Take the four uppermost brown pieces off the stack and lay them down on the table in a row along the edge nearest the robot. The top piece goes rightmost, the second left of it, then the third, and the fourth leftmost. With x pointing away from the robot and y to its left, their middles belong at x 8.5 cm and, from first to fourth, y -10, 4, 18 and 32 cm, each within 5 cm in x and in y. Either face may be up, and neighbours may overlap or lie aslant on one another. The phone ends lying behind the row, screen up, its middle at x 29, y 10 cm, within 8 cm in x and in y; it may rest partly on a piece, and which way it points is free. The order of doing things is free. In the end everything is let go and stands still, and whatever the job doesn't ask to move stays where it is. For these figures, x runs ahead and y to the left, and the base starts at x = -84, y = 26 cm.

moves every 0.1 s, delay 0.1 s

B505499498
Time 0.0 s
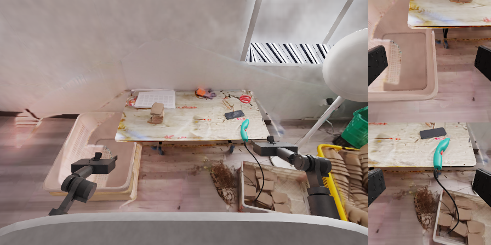C548 R605695390498566575600500502094e612655253 L395710374500568573600501500094e390657238 E500548

R502502499 B510499492
R502502499 B515498487
B518497486
B519497484
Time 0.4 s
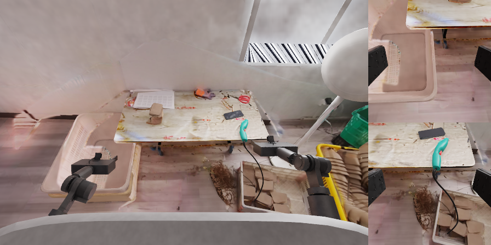C548 R605695390498566575600500502094e612655253 L395710374500568573600501499094e390657237 E500548

B519497484
B519497484
B519497483
B519497483
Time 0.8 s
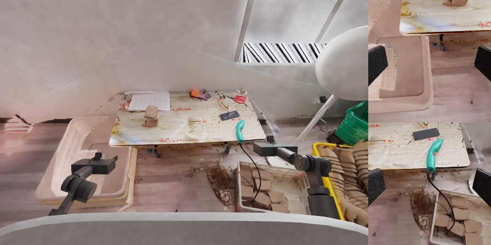C548 R605695390498566575600500502094e612655253 L395710374500568573600501499094e390657237 E500548

B519497483
B519497483
B519497483
B519497483
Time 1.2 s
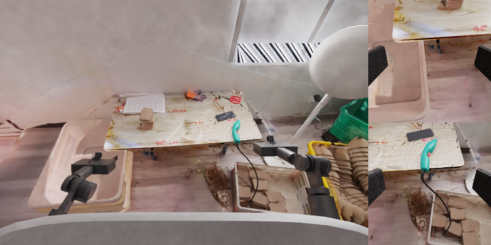C548 R605695390498566575600500502094e612655253 L395710374500568573600501499094e390657237 E500548

B519497483
B519497483
B519497484
B519497484
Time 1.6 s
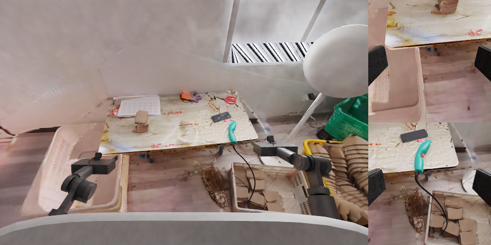C548 R605695390498566575600500502094e612655253 L395710374500568573600501499094e390657237 E500548

B519497484
B519497483
B519497483
B519497483
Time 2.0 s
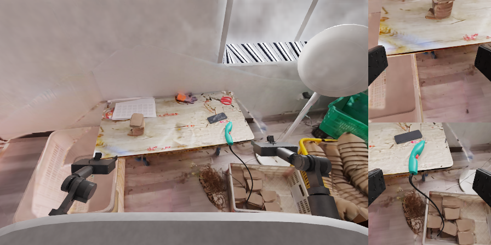C548 R605695390498566575600500502094e612655253 L395710374500568573600501500094e390657237 E500548

B519497483
B519497483
B519497483
B519497483
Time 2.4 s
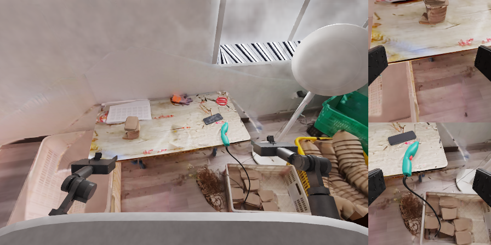C548 R605695390498566575600500502094e612655253 L395710374500568573600501500094e390657237 E500548

B519497483
B519497483
B519497483
B519497484
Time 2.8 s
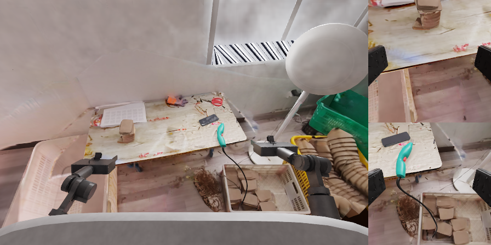C548 R605695390498566575600500502094e612655253 L395710374500568573600501500094e390657237 E500548

B519497484
B519497484
B519497483
B519497483
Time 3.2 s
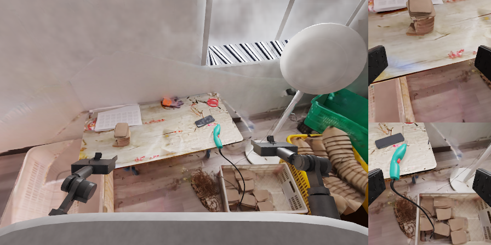C548 R605695390498566575600500502094e612655253 L395710374500568573600501500094e390657237 E500548

B519497483
B519497483
B519497483
B519497483
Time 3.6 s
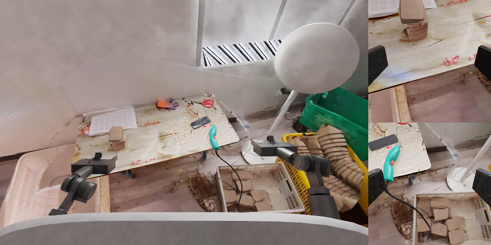C548 R605695390498566575600500502094e612655253 L395710374500568573600501500094e390657237 E500548

B519497484
B519497484
B519498484
B519498483
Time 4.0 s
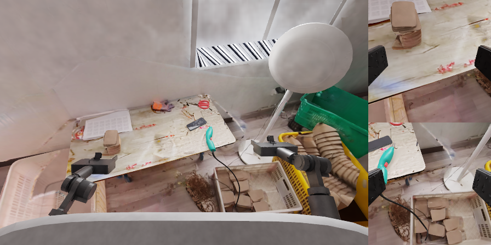C548 R605695390498566575600500502094e612655253 L395710374500568573600501500094e390657237 E500548

B519498483
B519497483
B519497483
B519497483
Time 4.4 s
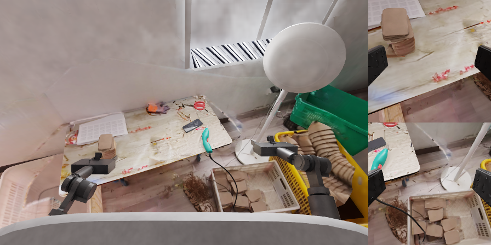C548 R605695390498566575600500502094e612655253 L395710374500568573600501500094e390657237 E500548

B519497483
B519497483
B519497483
B519497483
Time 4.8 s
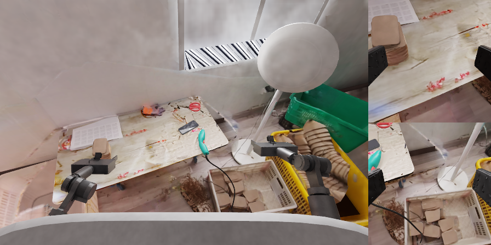C548 R605695390498566575600500502094e612655253 L395710374500568573600501500094e390657237 E500548

B519497484
B519497484
B519498484
B519498483
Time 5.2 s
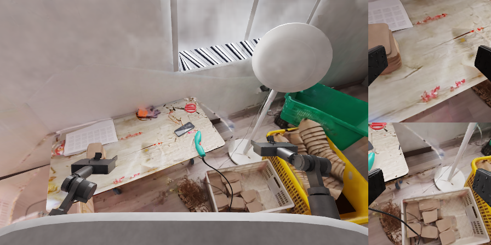C548 R605695390498566575600500502094e612655253 L395710374500568573600501500094e390657237 E500548

B520498483
B520497483
B520497483
B519497483
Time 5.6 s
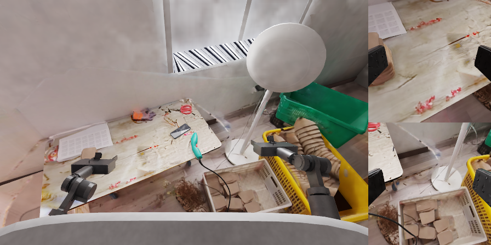C548 R605695390498566575600500502094e612655253 L395710374500568573600501500094e390657237 E500548

B519497483
B519497483
B519497483
B519498484
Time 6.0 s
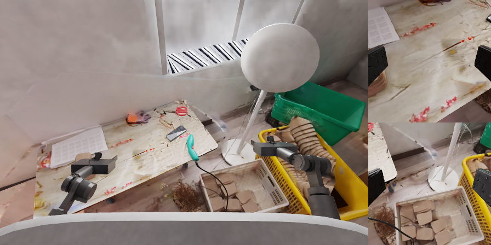C548 R605695390498566575600500502094e612655253 L395710374500568573600501500094e390657237 E500548

B519498484
B519498484
B514498488
B509499492
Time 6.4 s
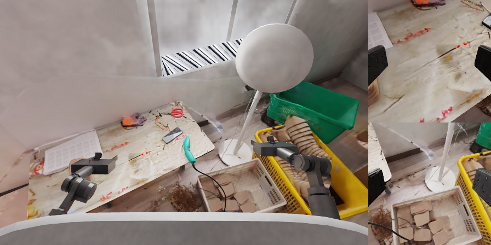C548 R605695390498566575600500502094e612655253 L395710374500568573600501500094e390657237 E500548

hold
hold
hold
hold
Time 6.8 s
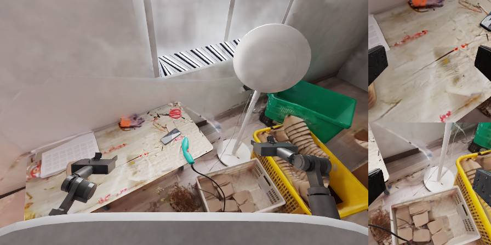C548 R605695390498566575600500502094e612655253 L395710374500568573600501500094e390657238 E500548

hold
L486507502498499501500e497500505
L448523506494494503500e489497518
L405536508490488503500e481494532
L381537505489484501500e476491540
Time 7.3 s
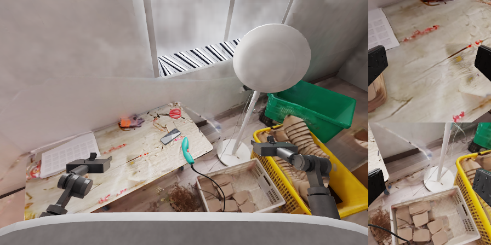C548 R605695390498566575600500502094e612655253 L380717375493572569600504506094e387656242 E500548

L382530499490482497500e476488542
L405521495493484494500e480488536
L443510496497489495500e487491523
L479503499499496498500e495496509
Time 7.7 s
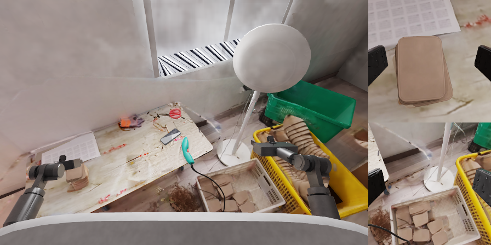C548 R605695390498566575600500502094e612655253 L336729374482581556596503528094e378652257 E500548

L496500500
hold
hold
hold
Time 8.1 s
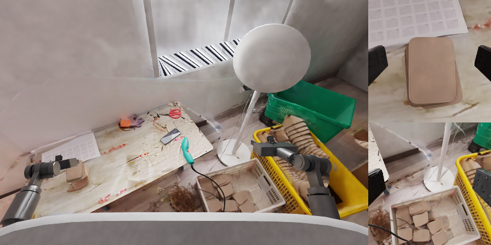C548 R605695390498566575600500502094e612655253 L333729374482581555596502529094e377651259 E500548

L500506501e501500502
L499518502500499500500e502499508
L499530503e503497513
L500536503500498499500e503496516
L501532502e502496516
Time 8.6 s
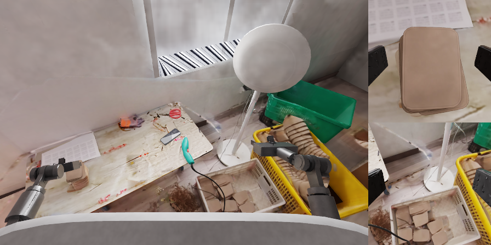C548 R605695390498566575600500502094e612655253 L333739374482582554595501531094e378650262 E500548

L502520501e502497510
L501508501e501499504
hold
hold
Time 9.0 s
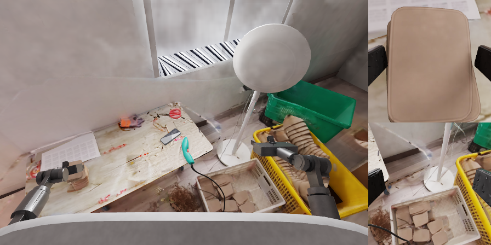C548 R605695390498566575600500502094e612655253 L333746374482582554595500531094e378649266 E500548

hold
hold
L500500500500500500479
L500500500500500500479
L500500500500500500492
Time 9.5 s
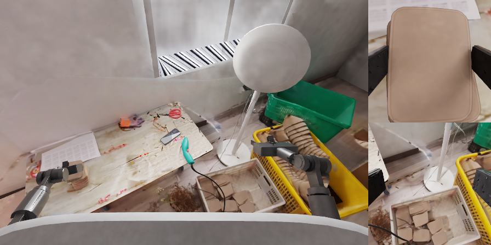C548 R605695390498566575600500502094e612655253 L333746374482582554595500532081e378649266 E500548

L500500499500500500492
L500500499500500500492
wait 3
L506494502e504502498
L517479505e513505493
L523467504e519508489
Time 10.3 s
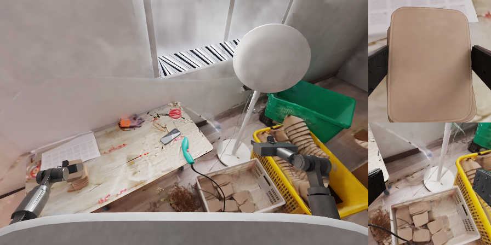C548 R605695390498566575600500502094e612655253 L335743376481582555595500532081e380650265 E500548

L518472501e516506490
L508489499e507503495
L502499499
hold
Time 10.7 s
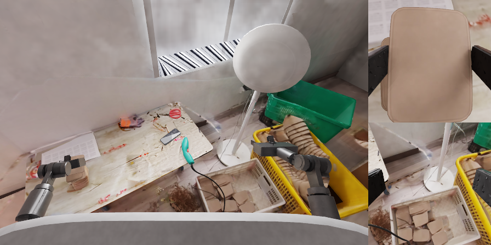C548 R605695390498566575600500502094e612655253 L341734377482582555595500531081e385652263 E500548

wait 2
L523509506499504499490e508500505
L585527521497513498490e530499517
L660538535496525498490e555496531
L612521525499518499490e539496521
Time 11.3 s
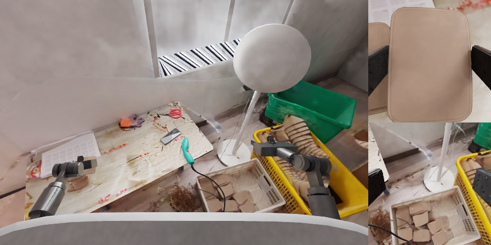C548 R605695390498566575600500502094e612655253 L375745383493585553599500513081e396651268 E500548

L632509525501522499490e545491524
L688502528502533500490e562482534
L632496517502523499490e544487522
L600485512504518501490e534486517
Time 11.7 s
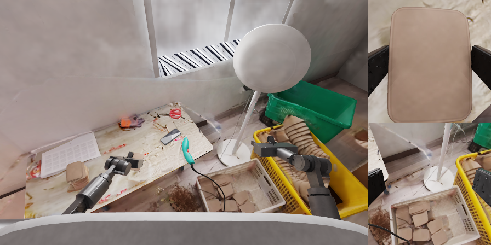C548 R605696390499567575600500502094e613655253 L428747392511583554598498482081e414647278 E500548

L590487507504517501490e530487515
L553491504502510499490e517492508
L509497502
hold
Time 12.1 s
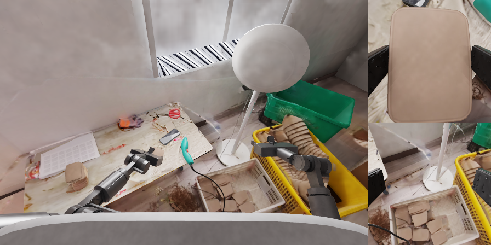C548 R605696390499567575600500502094e613655253 L455742395521581555593501464081e423643283 E500548

hold
hold
hold
L503505502
L506510504
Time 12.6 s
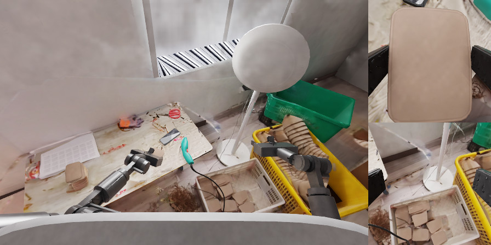C548 R605696390499567575600500502094e613655253 L455743395520582554593500464081e423642284 E500548

L507511505
L507510506
L508510505
L508509505e499495518
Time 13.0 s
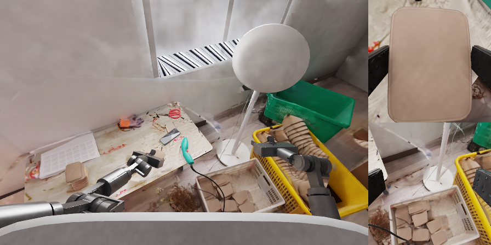C548 R605696390499567575600500502094e613656253 L457750396520582553594500466081e424638292 E500548

L507508506
L507512504500499501490
L507513504
L508513504e500516505
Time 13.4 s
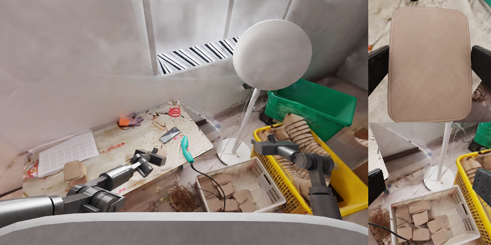C548 R605692390498567575600500503094e613655253 L460748397519582554594500466081e425634296 E500548

R500495500e501520507 L506510507501503501490e501525496
R499495500 L507514504e505528493
R500496500 L507514502
R501495500 L508512503
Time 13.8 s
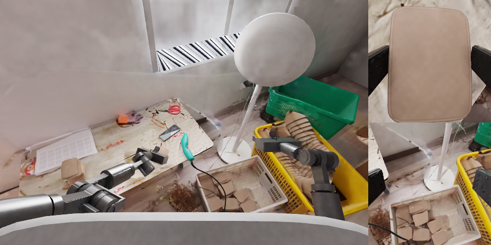C548 R604685390498566575600500503094e613654255 L463746399520582553594499467081e425632298 E500548

R500492499 L504504506501502502490
R500493500 L504506503
R500494500 L505508502
R500495500 L505508503
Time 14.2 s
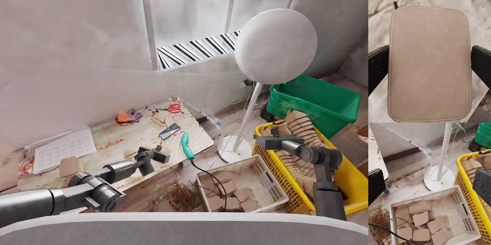C548 R604681390498567575600500503094e613654256 L465744401519582554594501465081e427628302 E500548

R500496500 L505507503
R500495500 L504506502
R500495500 L503506502
R500496499 L503505502
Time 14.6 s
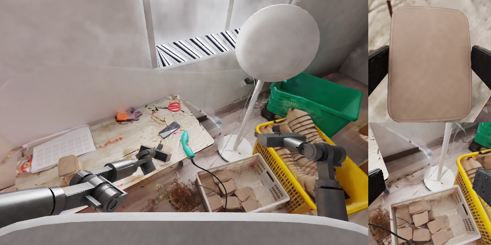C548 R604676390498567575600500503094e613653258 L467742402519582554593501464081e428627303 E500548

R500496499 L503505501
R500496500 L503504501e496499507
R500496500 L503504501e496499508
R500497500 L502503501
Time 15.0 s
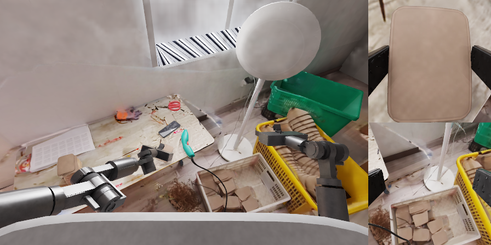C548 R604674390498567575600500503094e613653259 L469741402520582554594501465081e428626304 E500548

R500498500 L501504501
L502503501
L502503501e499509497
L502503501e498510496
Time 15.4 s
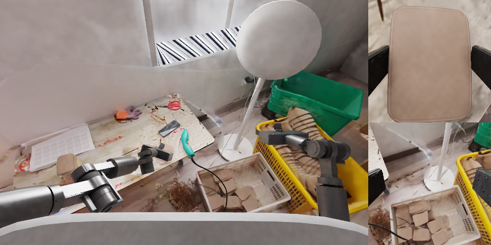C548 R604672390498567575600500503094e613653260 L470741403520582554593501464081e428625306 E500548

L501504501
L502503501
L502503501
L502502501e500502502
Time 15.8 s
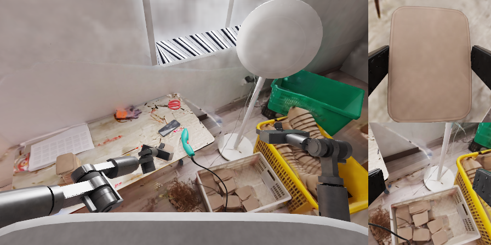C548 R604670390498567575600500503094e613653261 L469741403519582554594501466081e428625306 E500548

L502503501
L501503501
L501502501
hold
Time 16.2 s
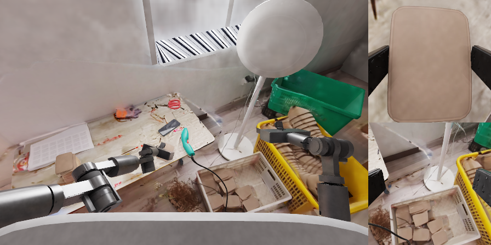C548 R604669390498567575600500503094e613652261 L470740403519582554594501465081e428624307 E500548

Le497504498
Le497504498
hold
hold
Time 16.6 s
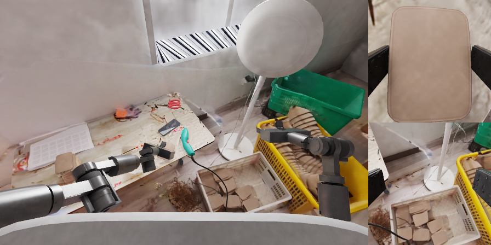C548 R604668390498567575600500503094e613652262 L472739404520582554593501464081e428624307 E500548

hold
hold
L500501500500500500514
L500500500500500500513
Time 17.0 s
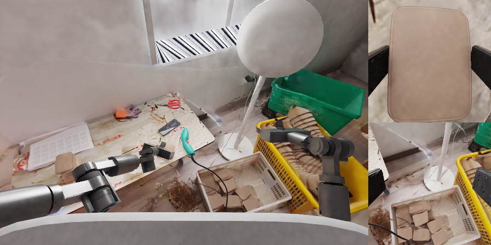C548 R604668390498567575600500503094e614652262 L471740404520582554594501465088e428624307 E500548

L500500500500500500506e496505497
Le496505498
hold
hold
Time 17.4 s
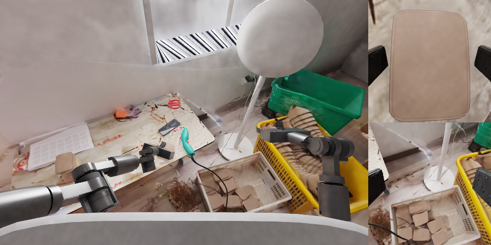C548 R604668390498567575600500503094e614652262 L471740404520582554593501464094e427625307 E500548

L502499500e497504497
L506495501e494509494
L509489502501500500500e491514489
L509483501e489517486
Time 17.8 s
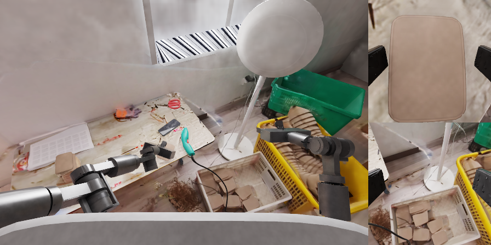C548 R604668390498567575600500503094e614652262 L473737404520581555593501464094e426626305 E500548

L505479500e487517484
L501476499e487517483
L495476497e487517482
L492477495e488515483
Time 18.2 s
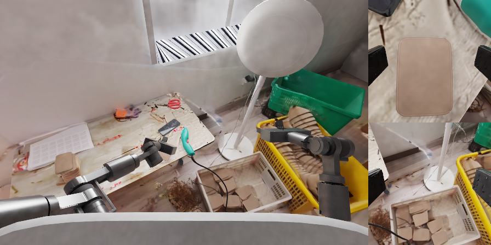C548 R604668390498567575600500503094e614652262 L474727405520581556593502464094e421633299 E500548

L492481494e491511487
L495489495498500500500e495506492
L498497496e498501498
L502500497
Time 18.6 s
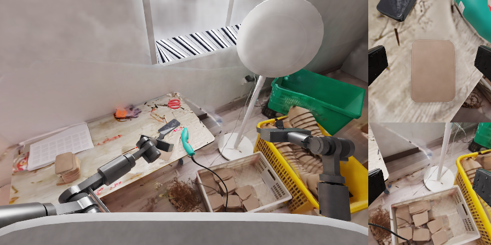C548 R604668390498567575600500503094e614652262 L470721404518582554594502465094e418638294 E500548

L503500498
L503500498
L502501498
L502501498
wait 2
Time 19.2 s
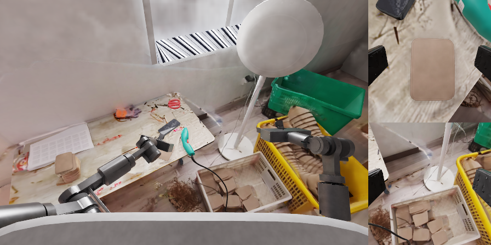C548 R604668390498567575600500503094e614652262 L470721404519582554594501465094e418638294 E500548

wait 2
L495500501500499499500e497502498
L478501502499496498500e492505495
L456502503498492498500e486509490
L433502503497487498500e481512485
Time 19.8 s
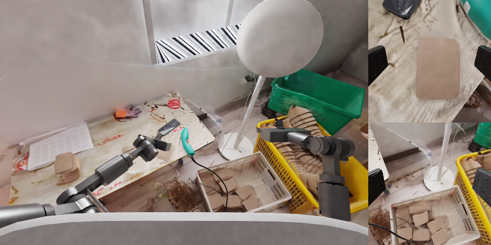C548 R604668390498567575600500503094e614652262 L465720405518582555595499469094e415639292 E500548

L412500501497484497500e476514481
L393499496497482497500e473516476
L377497489498480498500e471516473
L367492480499479499500e470515471
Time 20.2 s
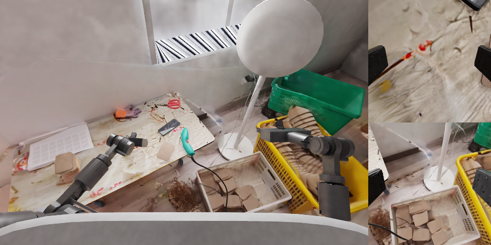C548 R604668390498567575600500503094e614652262 L418719404506583555600495496094e404645283 E500548

L362486470499479501500e471513470
L364481461500480502500e473510471
L373477455501482503500e476509471
L388475452501484504500e479507474
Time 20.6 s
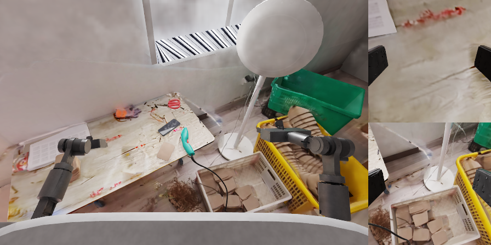C548 R605668390498567575600500503094e614652262 L368712391491583554597497522094e394650272 E500548

L408476455501487504500e483505478
L433480464501490503500e487503484
L462488478501494502500e493502490
L486496492e498501496
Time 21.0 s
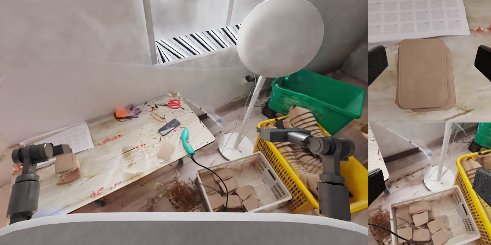C548 R605668390498567575600500503094e614652262 L331702373476581553592501540094e387651264 E500548

L498500499
L500500500
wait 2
L501516502e501501499
L504546504e504501498
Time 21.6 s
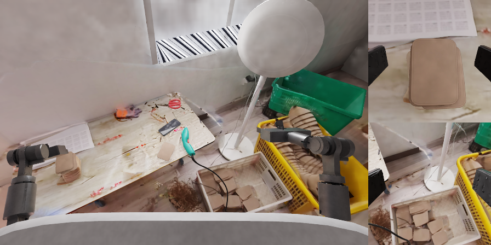C548 R605668390498567575600500503094e614652262 L330704373476581553592502540094e387652263 E500548

L506552502e504501499
L504527500e502501500
L501506500
hold
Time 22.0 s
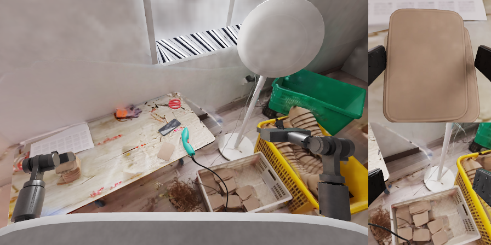C548 R605668390498567575600500503094e614652262 L333718373477582552592501540094e388652263 E500548

hold
hold
L500500500500500500479
L500500500500500500479
L499500500500500500492
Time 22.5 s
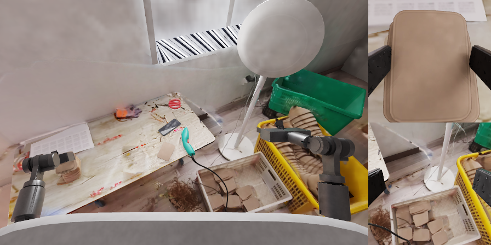C548 R605668390498567575600500503094e614652262 L333718373477582552592501540081e388652263 E500548

L500500500500500500493
L500500500500500500493
hold
L507491502e505501501
L522471504e516501503
L532456504e523501505
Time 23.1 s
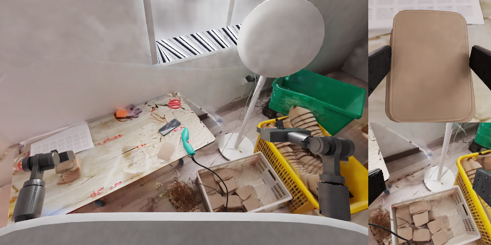C548 R605668390498567575600500503094e614652262 L335714374476582553592501540081e389652263 E500548

L526463502e520501504
L511484500e509500502
L502497499
hold
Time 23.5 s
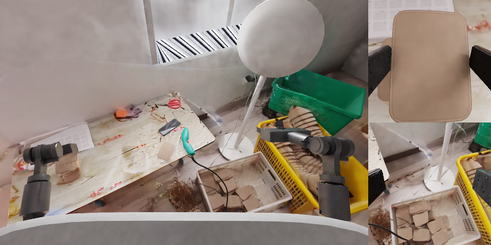C548 R605668390498567575600500503094e614652262 L344702376477581553592500539081e396652264 E500548

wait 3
L512507506500503500490e502500501
L545524519499511500490e509500503
L588543531498521500490e517500506
L624555534498529499490e523499507
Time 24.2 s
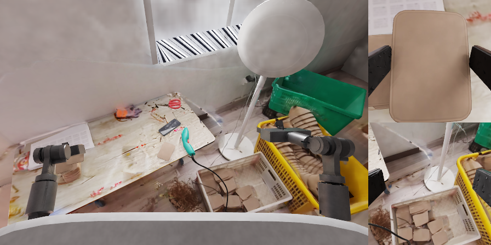C548 R605668390498567575600500503094e614652262 L356709380482582554596502529081e399652265 E500548

L647558526499533499490e527498508
L654553512501533499490e529498507
L643543499502530499490e528497506
L614531491502524499490e522497506
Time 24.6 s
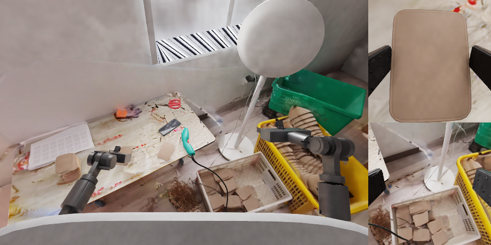C548 R605668390498567575600500503094e614652262 L423735389512582556597501477081e410651268 E500548

L570517491501515500490e514498504
L529506496500505500490e506499502
L505501500
hold
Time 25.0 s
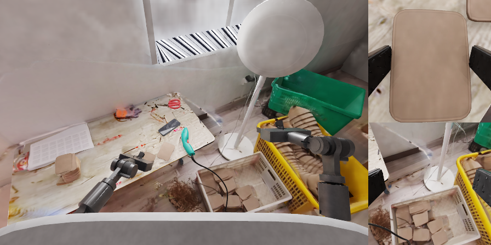C548 R605668390498567575600500503094e614652262 L442739386520582554594500465081e415651269 E500548

hold
hold
L500494500500500500514
L500488500500500500514
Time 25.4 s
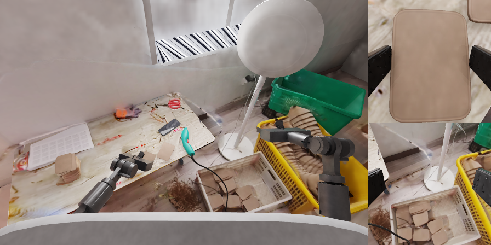C548 R605668390498567575600500503094e614652262 L442738386520582554594500465087e414651269 E500548

L500486500500500500506
L500487499e485503498
L500489499e482503499
L498495499
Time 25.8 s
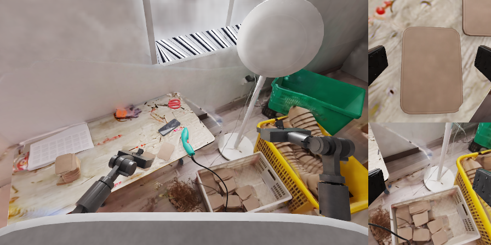C548 R605668390498567575600500503094e614652262 L441733387519582555594501465094e412651268 E500548

hold
hold
hold
L473500500499495500500e490502498
L404493500497481500500e468504492
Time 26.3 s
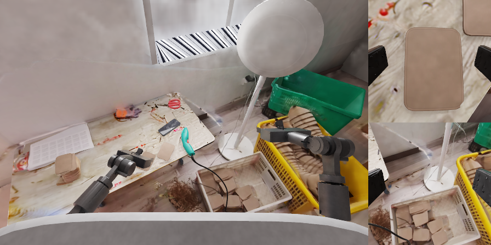C548 R605668390498567575600500503094e614652262 L440732387519582554594501466094e408652268 E500548

L328477493495467501500e444504485
L382482492497478501500e461502490
L370465484500475501500e456499487
L324436469502465501500e439495480
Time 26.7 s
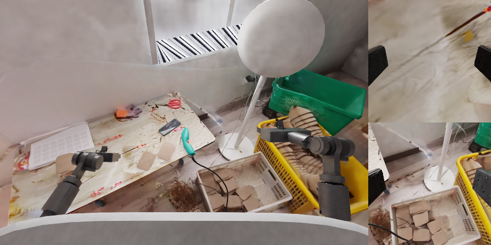C548 R604667391498566575600500503094e613652262 L381722382497585553600499507094e389652262 E500548

L380451479502478502500e457495488
L416456478502484502500e468494491
L426456478503484501500e472494491
L457474489502492501500e484496495
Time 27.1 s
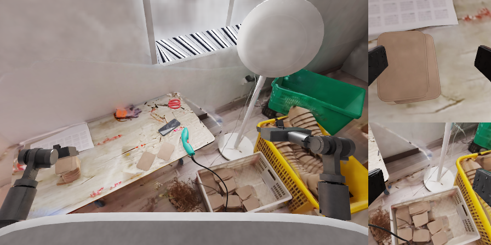C548 R605667391498566575600500502094e614652262 L332698373476581553592502539094e375651258 E500548

L494496498
hold
hold
hold
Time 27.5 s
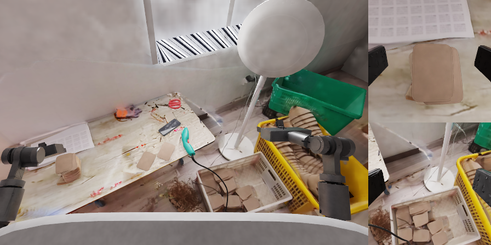C548 R605667391498566575600500502094e614652262 L330698372476581553592501540094e372650257 E500548

L500513501e503501499
L500542503e507503499
L502562502e510504499
L503551499e508503499
L502523499e504501500
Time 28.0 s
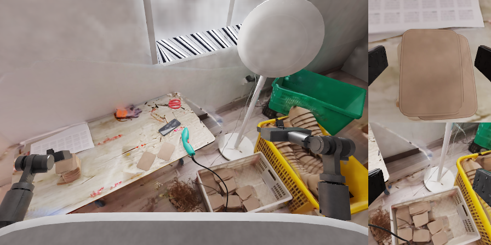C548 R605667391498566575600500502094e614652262 L331715372477582552592501539094e374651257 E500548

L501505500
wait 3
L500499500
hold
hold
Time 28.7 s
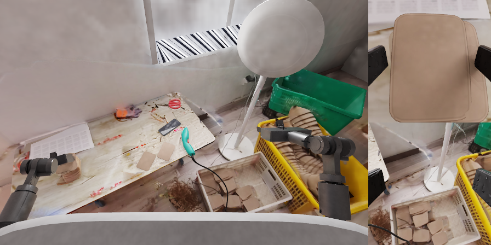C548 R605667391498566575600500502094e614652262 L332719372477582552592501539094e375651256 E500548

hold
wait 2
L500500500500500500479
L500500500500500500479
L500500500500500500492
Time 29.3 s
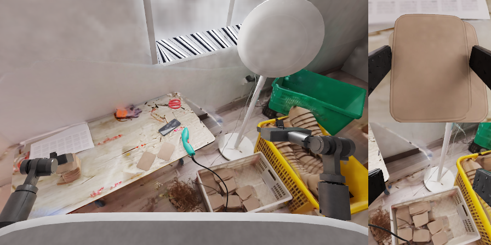C548 R605667391498566575600500502094e614652262 L332719372477582552592501539081e375651256 E500548

L500500500500500500492
L500500500500500500492
hold
L505494501e502501500
L516480502e508502500
L527465502e514504501
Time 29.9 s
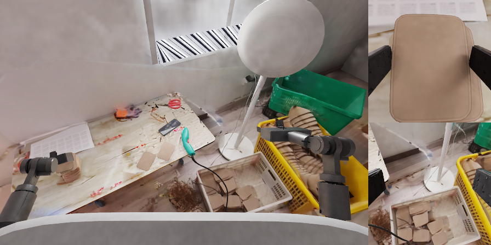C548 R605667391498566575600500502094e614652262 L334715373477582553592501539081e377652256 E500548

L531457500e517504502
L527460497e516504501
L518473496e511502501
L508489497e505501500
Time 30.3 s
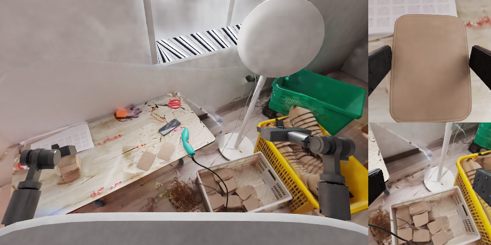C548 R605667391498566575600500502094e614652262 L345699372477582553592501539081e382653257 E500548

L502498499
hold
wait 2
L512511503500504500490e503501498
L546536509499513501490e510504494
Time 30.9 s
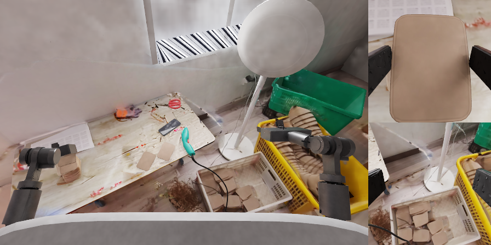C548 R605667391498566575600500502094e614652262 L346699372477582553592501539081e384653256 E500548

L588564511498524501490e519506489
L620579504498531501490e525508486
L631577491500532499490e526507484
L618562481501528498490e524506484
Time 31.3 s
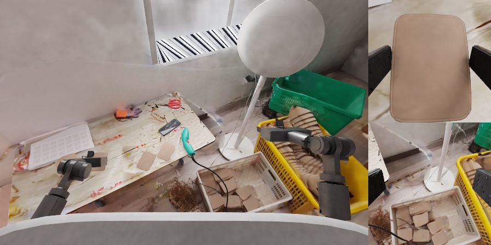C548 R605667391498566575600500502094e614652262 L393729375500582557600502496081e391655252 E500548

L577538482501517498490e516503490
L531515492501506499490e506501496
L505503499
hold
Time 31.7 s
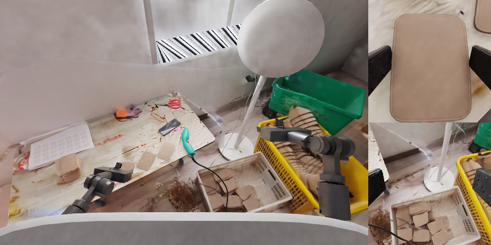C548 R605667391498566575600500502094e614652262 L413739369510582556598500482081e397657248 E500548

hold
hold
L500494500500500500514
L500488500500500500513
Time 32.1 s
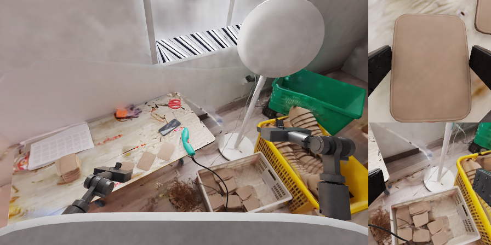C548 R605667391498566575600500502094e614652262 L413738370510581557598500482088e397657248 E500548

L500486500500500500506
L501486500
L500487500
L500487500
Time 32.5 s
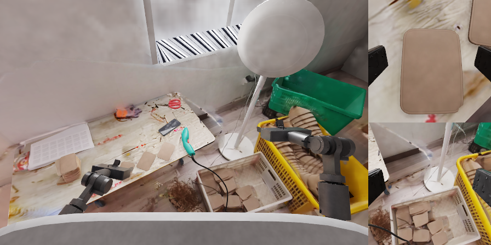C548 R605667391498566575600500502094e614652262 L412732371510581557598501482094e396657248 E500548

L500488500
L500494499
hold
hold
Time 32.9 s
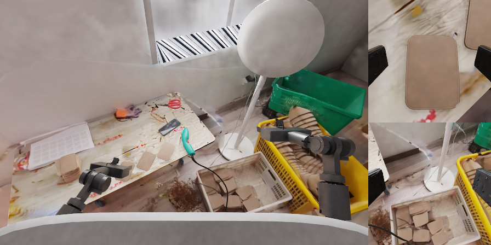C548 R605667391498566575600500502094e614652262 L412729371510581557598501482094e395657248 E500548

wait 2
L482496504499496501500e496499504
L434483512498486502500e486497511
L381465517499474502500e475494518
L352448513500467501500e469491522
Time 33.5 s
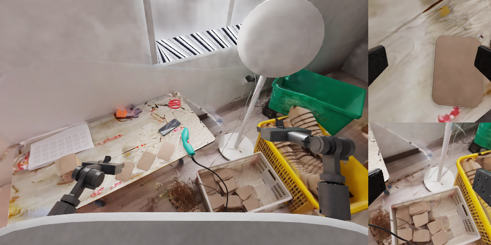C548 R605667391498566575600500502094e614652262 L394724373501583556600502496094e392656250 E500548

L354439502501465500500e468489523
L380441494502469499500e473490520
L426461493502481499500e483493513
L472484497502493500500e493497505
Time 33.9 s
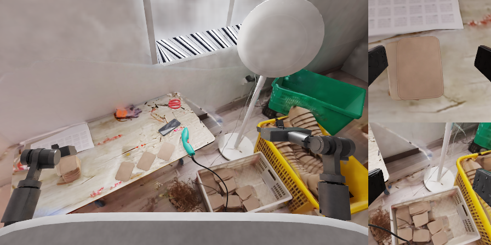C548 R605667391498566575600500502094e614652262 L339701373475582552591502541094e380652258 E500548

L495497499
hold
hold
hold
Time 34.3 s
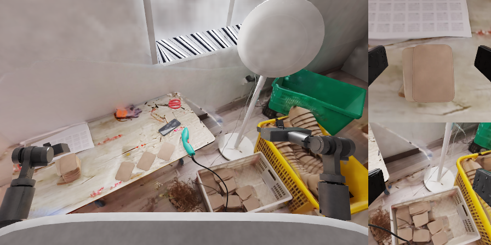C548 R605667391498566575600500502094e614652262 L335699372473581552590502544094e379652259 E500548

L500513502e501500501
L500540503500499499500e505501500
L502561501e507502498
L503551499e506502499
L502522498e502501500
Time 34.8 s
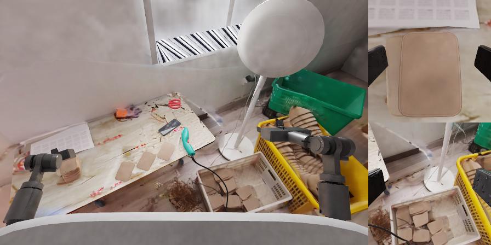C548 R605667391498566575600500502094e614652262 L336716373474582551589500545094e381652258 E500548

L500504499
hold
hold
hold
L500500500500500500479
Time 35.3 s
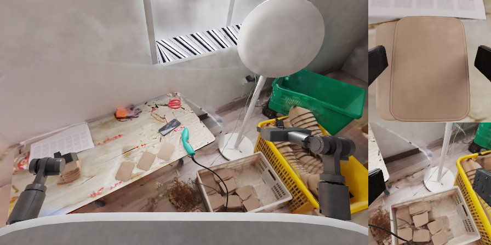C548 R605667391498566575600500502094e614652262 L336720373474582551589500545094e382652258 E500548

L500501500500500500479
L500500500500500500492
L500500500500500500493
L500501500500500500492
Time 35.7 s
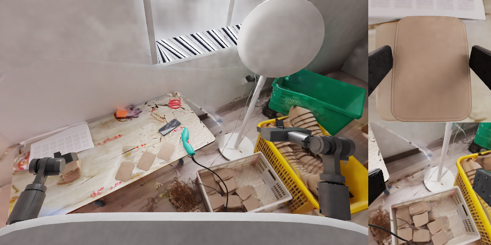C548 R605667391498566575600500502094e614652262 L336720373474582551589500545081e382652258 E500548

hold
L504495500e502501500
L515481499e508502497
L525464495500501501490e514504495
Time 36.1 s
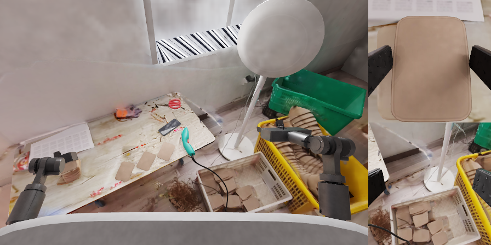C548 R605667391498566575600500502094e614652262 L337717373474581552589500545081e382653257 E500548

L531455490e519505493
L530454485e520505494
L524460484500499499490e518504495
L515475487e512502497
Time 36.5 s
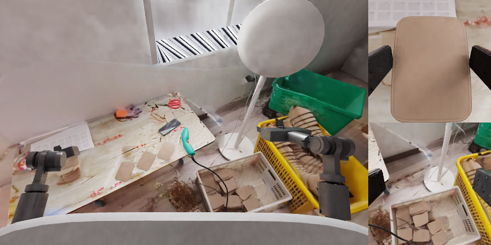C548 R605667391498566575600500502094e614652262 L349698369474581552590500545081e389654255 E500548

L506491494e505501498
L502499499
hold
hold
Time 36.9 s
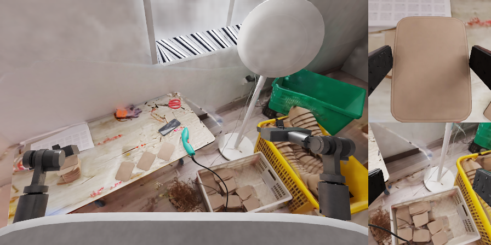C548 R605667391498566575600500502094e614652262 L352694367474581552589499545081e392655254 E500548

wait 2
L504506501500503500490e499501497
L517523503499512501490e496502489
L532545501498522501490e491503480
L545562494498527501490e489503472
L549569485499528500490e487503467
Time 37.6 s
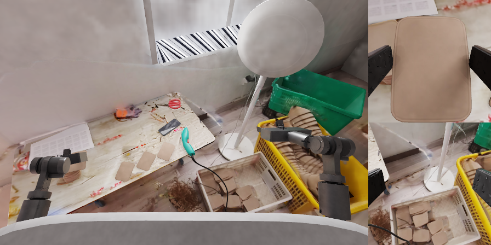C548 R605667391498566575600500502094e614652262 L364711367488582556598502518081e389656246 E500548

L548569475500527499490e487501467
L540562469501522499490e488500469
L530549470501516499490e491499475
L517529480500509499490e494499486
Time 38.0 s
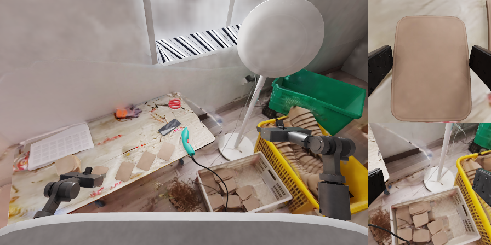C548 R605667391498566575600500502094e614652262 L380734357506582557599502487081e385656236 E500548

L506511491e497500495
L501502498
hold
hold
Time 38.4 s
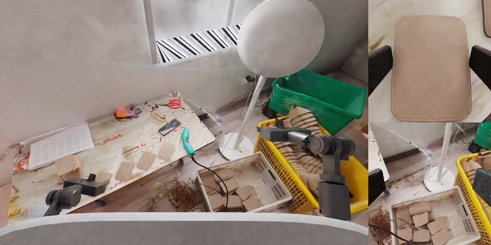C548 R605667391498566575600500502094e614652262 L383739353510582556598501482081e384656233 E500548

hold
L500494500500500500514
L500488500500500500513
L500486500500500500506
L500487500
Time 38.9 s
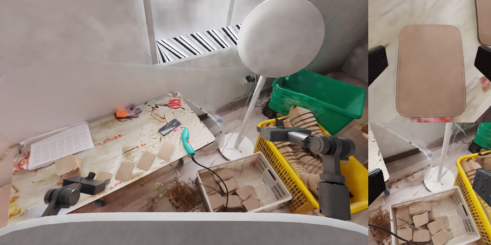C548 R605667391498566575600500502094e614652262 L383735354510582557598501481094e384656232 E500548

L500489500
L500494499
hold
hold
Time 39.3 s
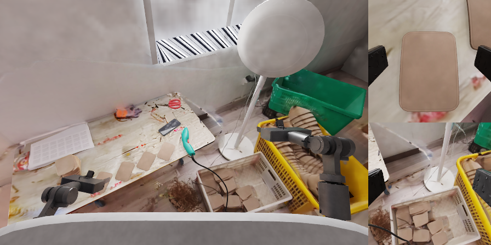C548 R605667391498566575600500502094e614652262 L384732354510582557598500481094e383656232 E500548

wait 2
L500493501e499500500
L500472504e497500501
L500451504e495499501
L499440501e494499502
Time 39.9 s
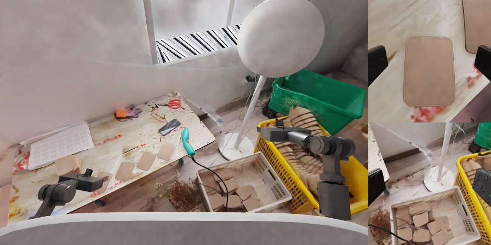C548 R605667391498566575600500502094e614652262 L384724354510582557598500482094e383655231 E500548

L499445497e494499501
L499463496e496499501
L500486497e498500500
L500498499
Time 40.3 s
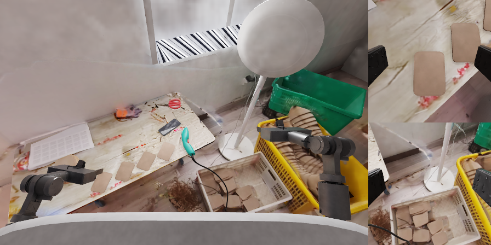C548 R605667391498566575600500502094e614652262 L384705354511581557598500481094e381655232 E500548

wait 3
B504503506
B508506511
B512509516
B515511518
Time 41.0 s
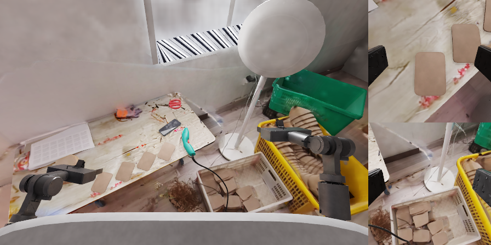C548 R605667390498566575600500502094e613652263 L384704354510581557598500481094e380655232 E500548

B515512520
B515512520
B515512521
B514512521
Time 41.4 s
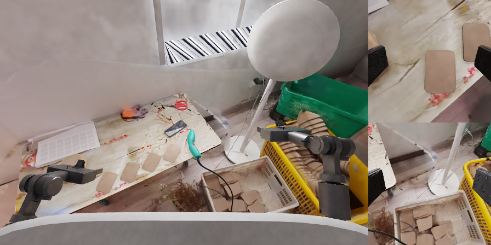C548 R605667390498566575600500502094e614652262 L384704354510581557598500481094e381655232 E500548

B514512521
B514512521
B515512521
B515512521
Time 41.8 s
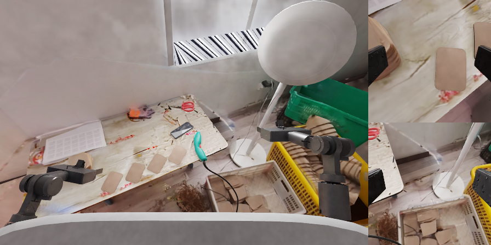C548 R605667390498566575600500502094e614652262 L384704354510581557598501481094e381655232 E500548

B515512521
B515512521
B515512520
B515512520
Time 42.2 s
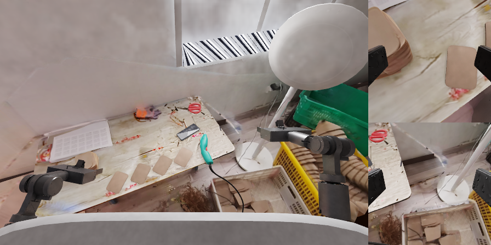C548 R605667390498566575600500502094e614652262 L384704354510581557598501481094e381655232 E500548

B514512520
B514512521
B514512521
B515512521
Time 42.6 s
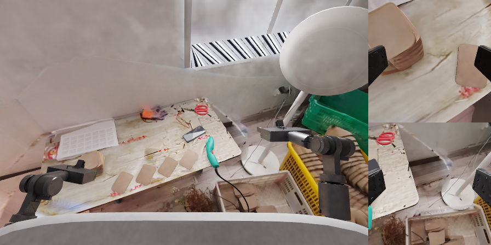C548 R605667390498566575600500502094e614652262 L384704354510581557598501481094e381655232 E500548

B515512521
B515512521
B515513521
B515513521
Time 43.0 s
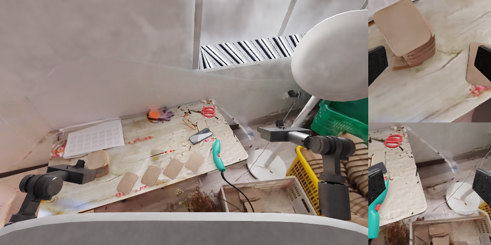C548 R605667390498566575600500502094e614652262 L384704354510581557598501481094e380655232 E500548

B515513521
B515512521
B515512521
B515512521
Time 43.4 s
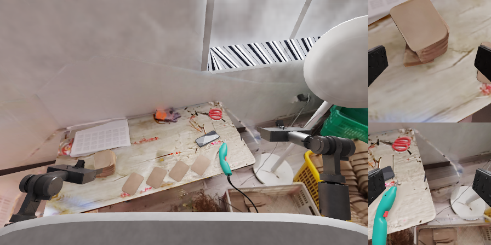C548 R605667390498566575600500502094e614652262 L384704354510581557598501481094e380655232 E500548

B515512520
B515512520
B515512521
B514512521
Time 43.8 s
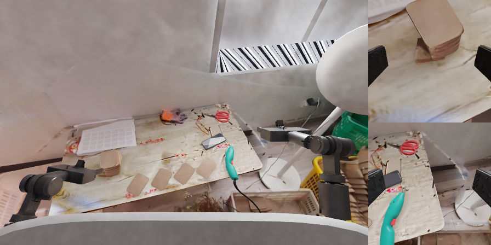C548 R605667390498566575600500502094e614652262 L384704354510581557598501481094e381655232 E500548

B514512521
B514512521
B515512521
B515512521
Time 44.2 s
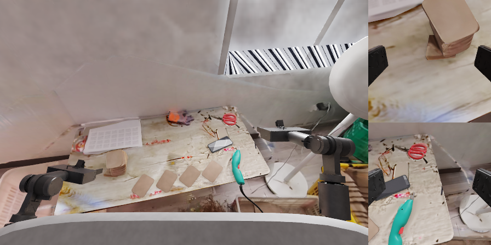C548 R605667390498566575600500502094e614652262 L384704354510581557598501481094e381655232 E500548

B515512521
B515512521
B515512521
B515512521
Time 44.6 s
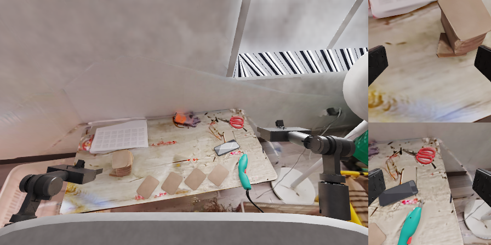C548 R605667390498566575600500502094e614652262 L384704354510581557598501481094e381655232 E500548

B515512521
B515512520
B515512520
B515512521
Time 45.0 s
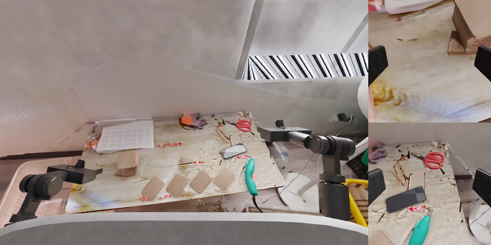C548 R605667390498566575600500502094e614652262 L384704354510581557598501481094e381655232 E500548

B515512521
B515512521
B515512521
B515512521
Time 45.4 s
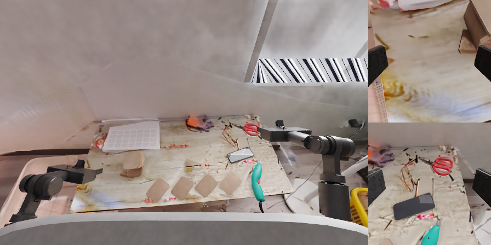C548 R605667390498566575600500502094e614652262 L384704354510581557598501481094e381655232 E500548

B515512521
B515512521
B515512521
B515512521
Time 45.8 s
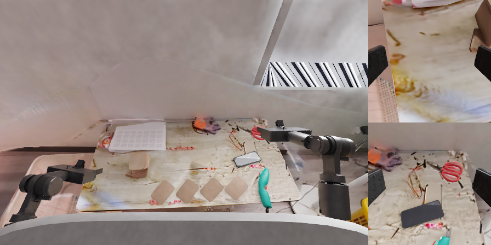C548 R605667390498566575600500502094e614652262 L384704354510581557598501481094e381655232 E500548

B515512521
B515512520
B515512521
B515512521
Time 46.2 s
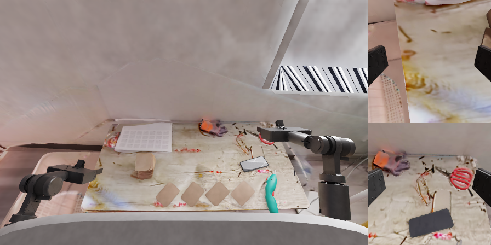C548 R605667390498566575600500502094e614652262 L384704354510581557598501481094e381655232 E500548

B515511521
B511508515
B507505510
B504503505
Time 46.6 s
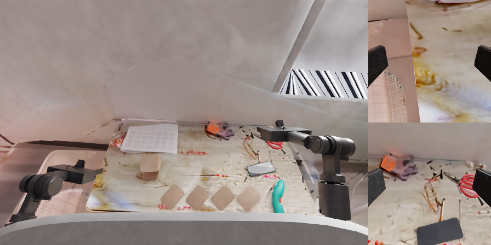C548 R605667390498566575600500502094e614652262 L384704354510581557598501481094e381655232 E500548

hold
hold
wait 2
R501502500499501500500e499500501
R503508501498504502500e498500502
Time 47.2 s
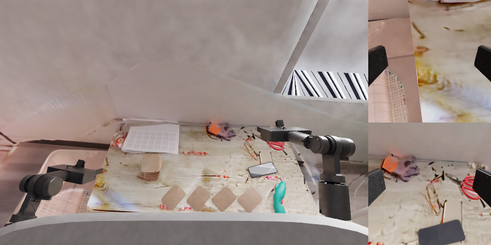C548 R605667390498567575600500502094e613652262 L384704354510581557598501481094e381655232 E500548

R505516501496507504500e496500503
R508523501494510505500e493499506
R509528501493514506500e491499508
R510533500492517507500e489499509
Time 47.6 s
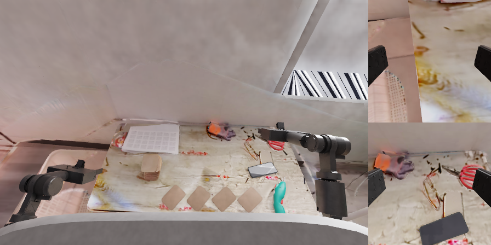C548 R610676391505572569599507485094e611652265 L384704354510581557598501481094e381655232 E500548

R510537498491518507500e487498510
R509540495491520507500e486498511
R509541492491522506500e485497512
R508540490491523505500e485496513
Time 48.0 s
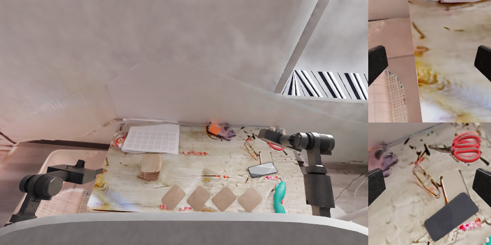C548 R614693389516582555588513455094e606651270 L384704354510581557598501481094e381655232 E500548

R507539488491523504500e484495514
R505536486492523502500e483495514
R504533484493523501500e484495514
R503529484494522499500e484494513
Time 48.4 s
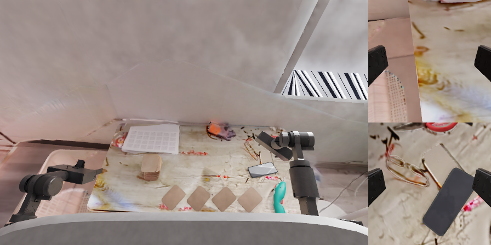C548 R617709382529588537566510425094e599649275 L384704354510581557598501481094e381655232 E500548

R503525484495520498500e485494512
R502521484496518497500e486495511
R502517485497517496500e487495510
R501513487498514496500e488495509
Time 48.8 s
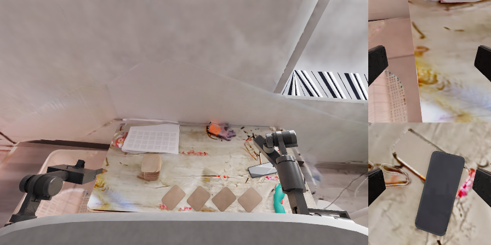C548 R619719375541589521541503409094e594647280 L384704354510581557598501481094e381655232 E500548

R500509489499511496500e490496506
R500507491500509497500e492497505
R500504494500507497500e494497504
R500502497500504498500e496498504
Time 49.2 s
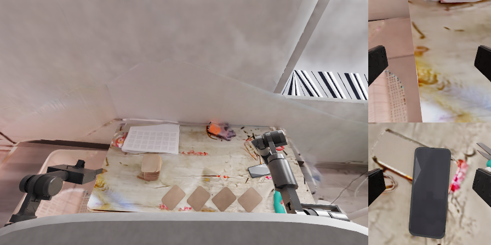C548 R619722372547587515529501404094e590645282 L384704354510581557598501481094e381655232 E500548

Re498499501
hold
hold
hold
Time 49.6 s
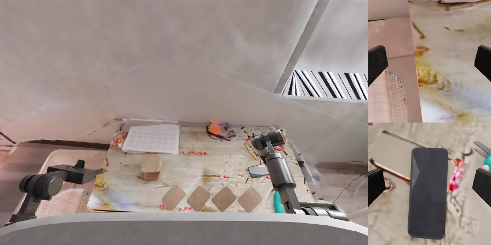C548 R619722371549586514527500404094e589644283 L384704354510581557598501481094e381655232 E500548

hold
R500506500e500499503
R500519503500502500500e500495509
R500533504500503500500e500491516
R499538503500502500500e500489519
R497535499499502500500e500489517
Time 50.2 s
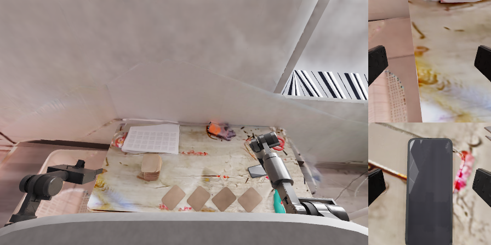C548 R619732372549586512524500403094e589642287 L384704354510581557598501481094e381655232 E500548

R498522498e500492512
R499507500e500498504
hold
hold
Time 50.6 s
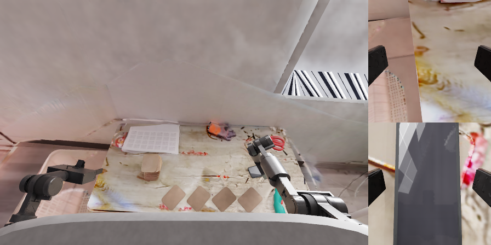C548 R619740371549586511523499403094e589640291 L384704354510581557598501481094e381655232 E500548

hold
hold
R500500501500500500464
R500500500500500500465
R500500500500500500483
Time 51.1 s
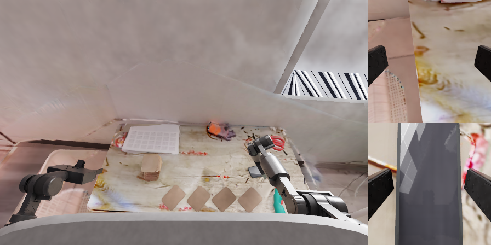C548 R619739372549586511523500403069e589640291 L384704354510581557598501481094e381655232 E500548

R500501500500500500490
R500500500500500500490
R500500500500500500490
hold
R500495501e500501499
R501482503e499504494
R501469503e497506490
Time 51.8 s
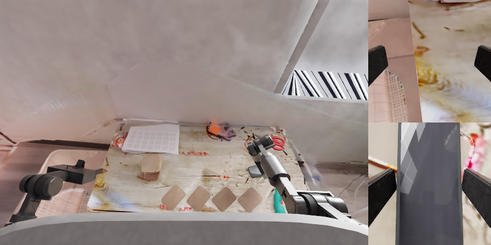C548 R619737372549586511523499403069e589640290 L384704354510581557598501481094e381655232 E500548

R500462500e496508487
R499465496e497508487
R499477496e498505491
R500492497e499502496
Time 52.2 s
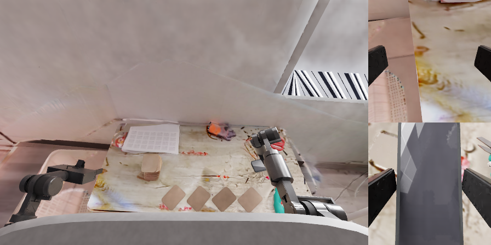C548 R619723373550586512522500403069e588642287 L384704354510581557598501481094e381655232 E500548

hold
hold
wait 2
R491503504500496500490e498500499
R466509515500484501490e494501498
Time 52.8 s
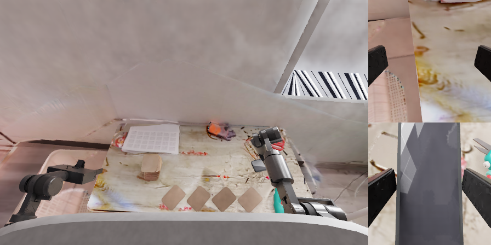C548 R618722372549586512523500403069e587643286 L384704354510581557598501481094e381655232 E500548

R434516526500470501490e489502496
R409523527500461501490e485502495
R395525521500457501490e483502494
R393525511501457501490e484502493
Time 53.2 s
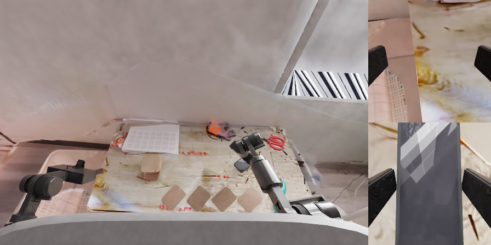C548 R582731382535587535571500429069e582644283 L384704354510581557598501481094e381655232 E500548

R404523502501461500490e486502494
R425518496501470499490e488501496
R455511495501482499490e493500497
R482504498501493500490e497500499
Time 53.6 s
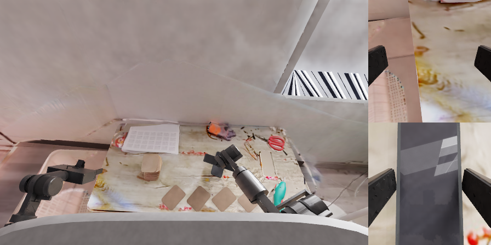C548 R550739381517587547594500467069e578644281 L384704354510581557598501481094e381655232 E500548

R496501500
hold
hold
hold
R500494500500500500526
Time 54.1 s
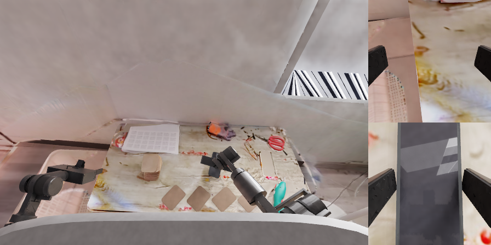C548 R550739381516587547595500468069e577644281 L384704354510581557598501481094e381655232 E500548

R500488500500500500526
R501486500500500500512
R500489499
R500495499
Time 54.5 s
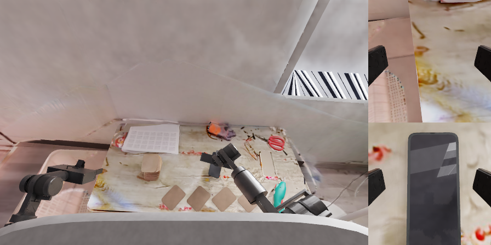C548 R549733383516586549595500469094e578645280 L384704354510581557598501481094e381655232 E500548

hold
hold
hold
R501498498e501501499
R502491494e504505493
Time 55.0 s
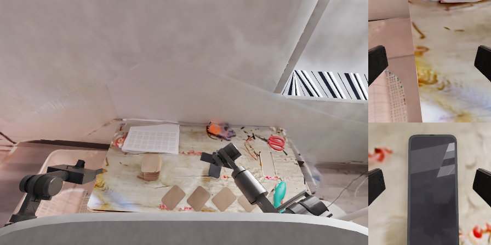C548 R549732383516586549595500469094e579646279 L384704354510581557598501481094e381655232 E500548

R504483488e508508486
R506476481e511511480
R508472476e512512476
R510472473e512512475
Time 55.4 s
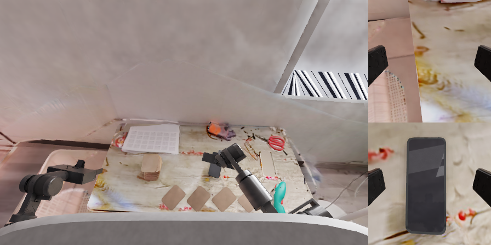C548 R550723377516586549595500469094e582649273 L384704354510581557598501481094e381655232 E500548

R511474473e512510476
R510479477e509508481
R506487485e506505488
R503495493e502502496
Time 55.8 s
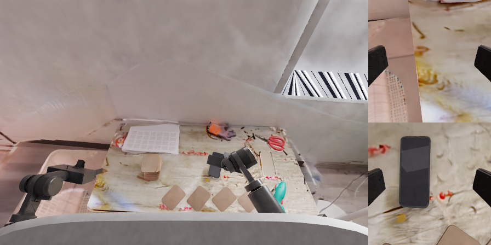C548 R554713367516586549595500468094e586653265 L384704354510581557598501481094e381655232 E500548

R501499498
hold
hold
hold
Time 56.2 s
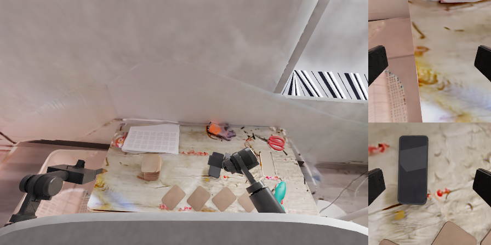C548 R555713366516586549595500469094e587653264 L384704354510581557598501481094e381655232 E500548

hold
hold
hold
hold
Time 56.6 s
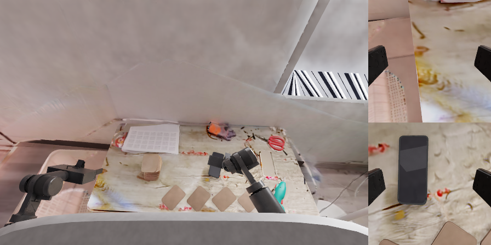C548 R555713366516586549595500469094e587653264 L384704354510581557598501481094e381655232 E500548

hold
hold
hold
hold
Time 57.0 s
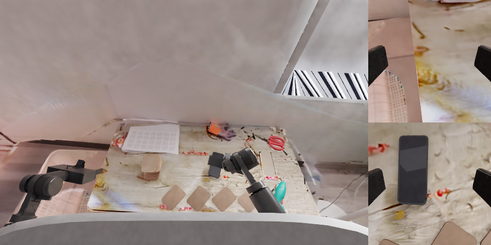C548 R555713366516586549595500469094e587653264 L384704354510581557598501481094e381655232 E500548

hold
hold
hold
hold
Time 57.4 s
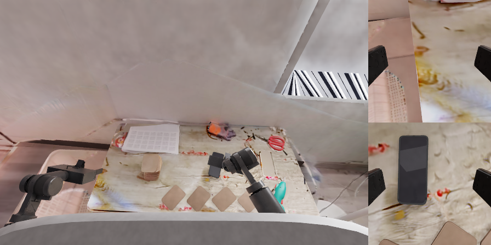C548 R555713366516586549595500469094e587653264 L384704354510581557598501481094e381655232 E500548

done
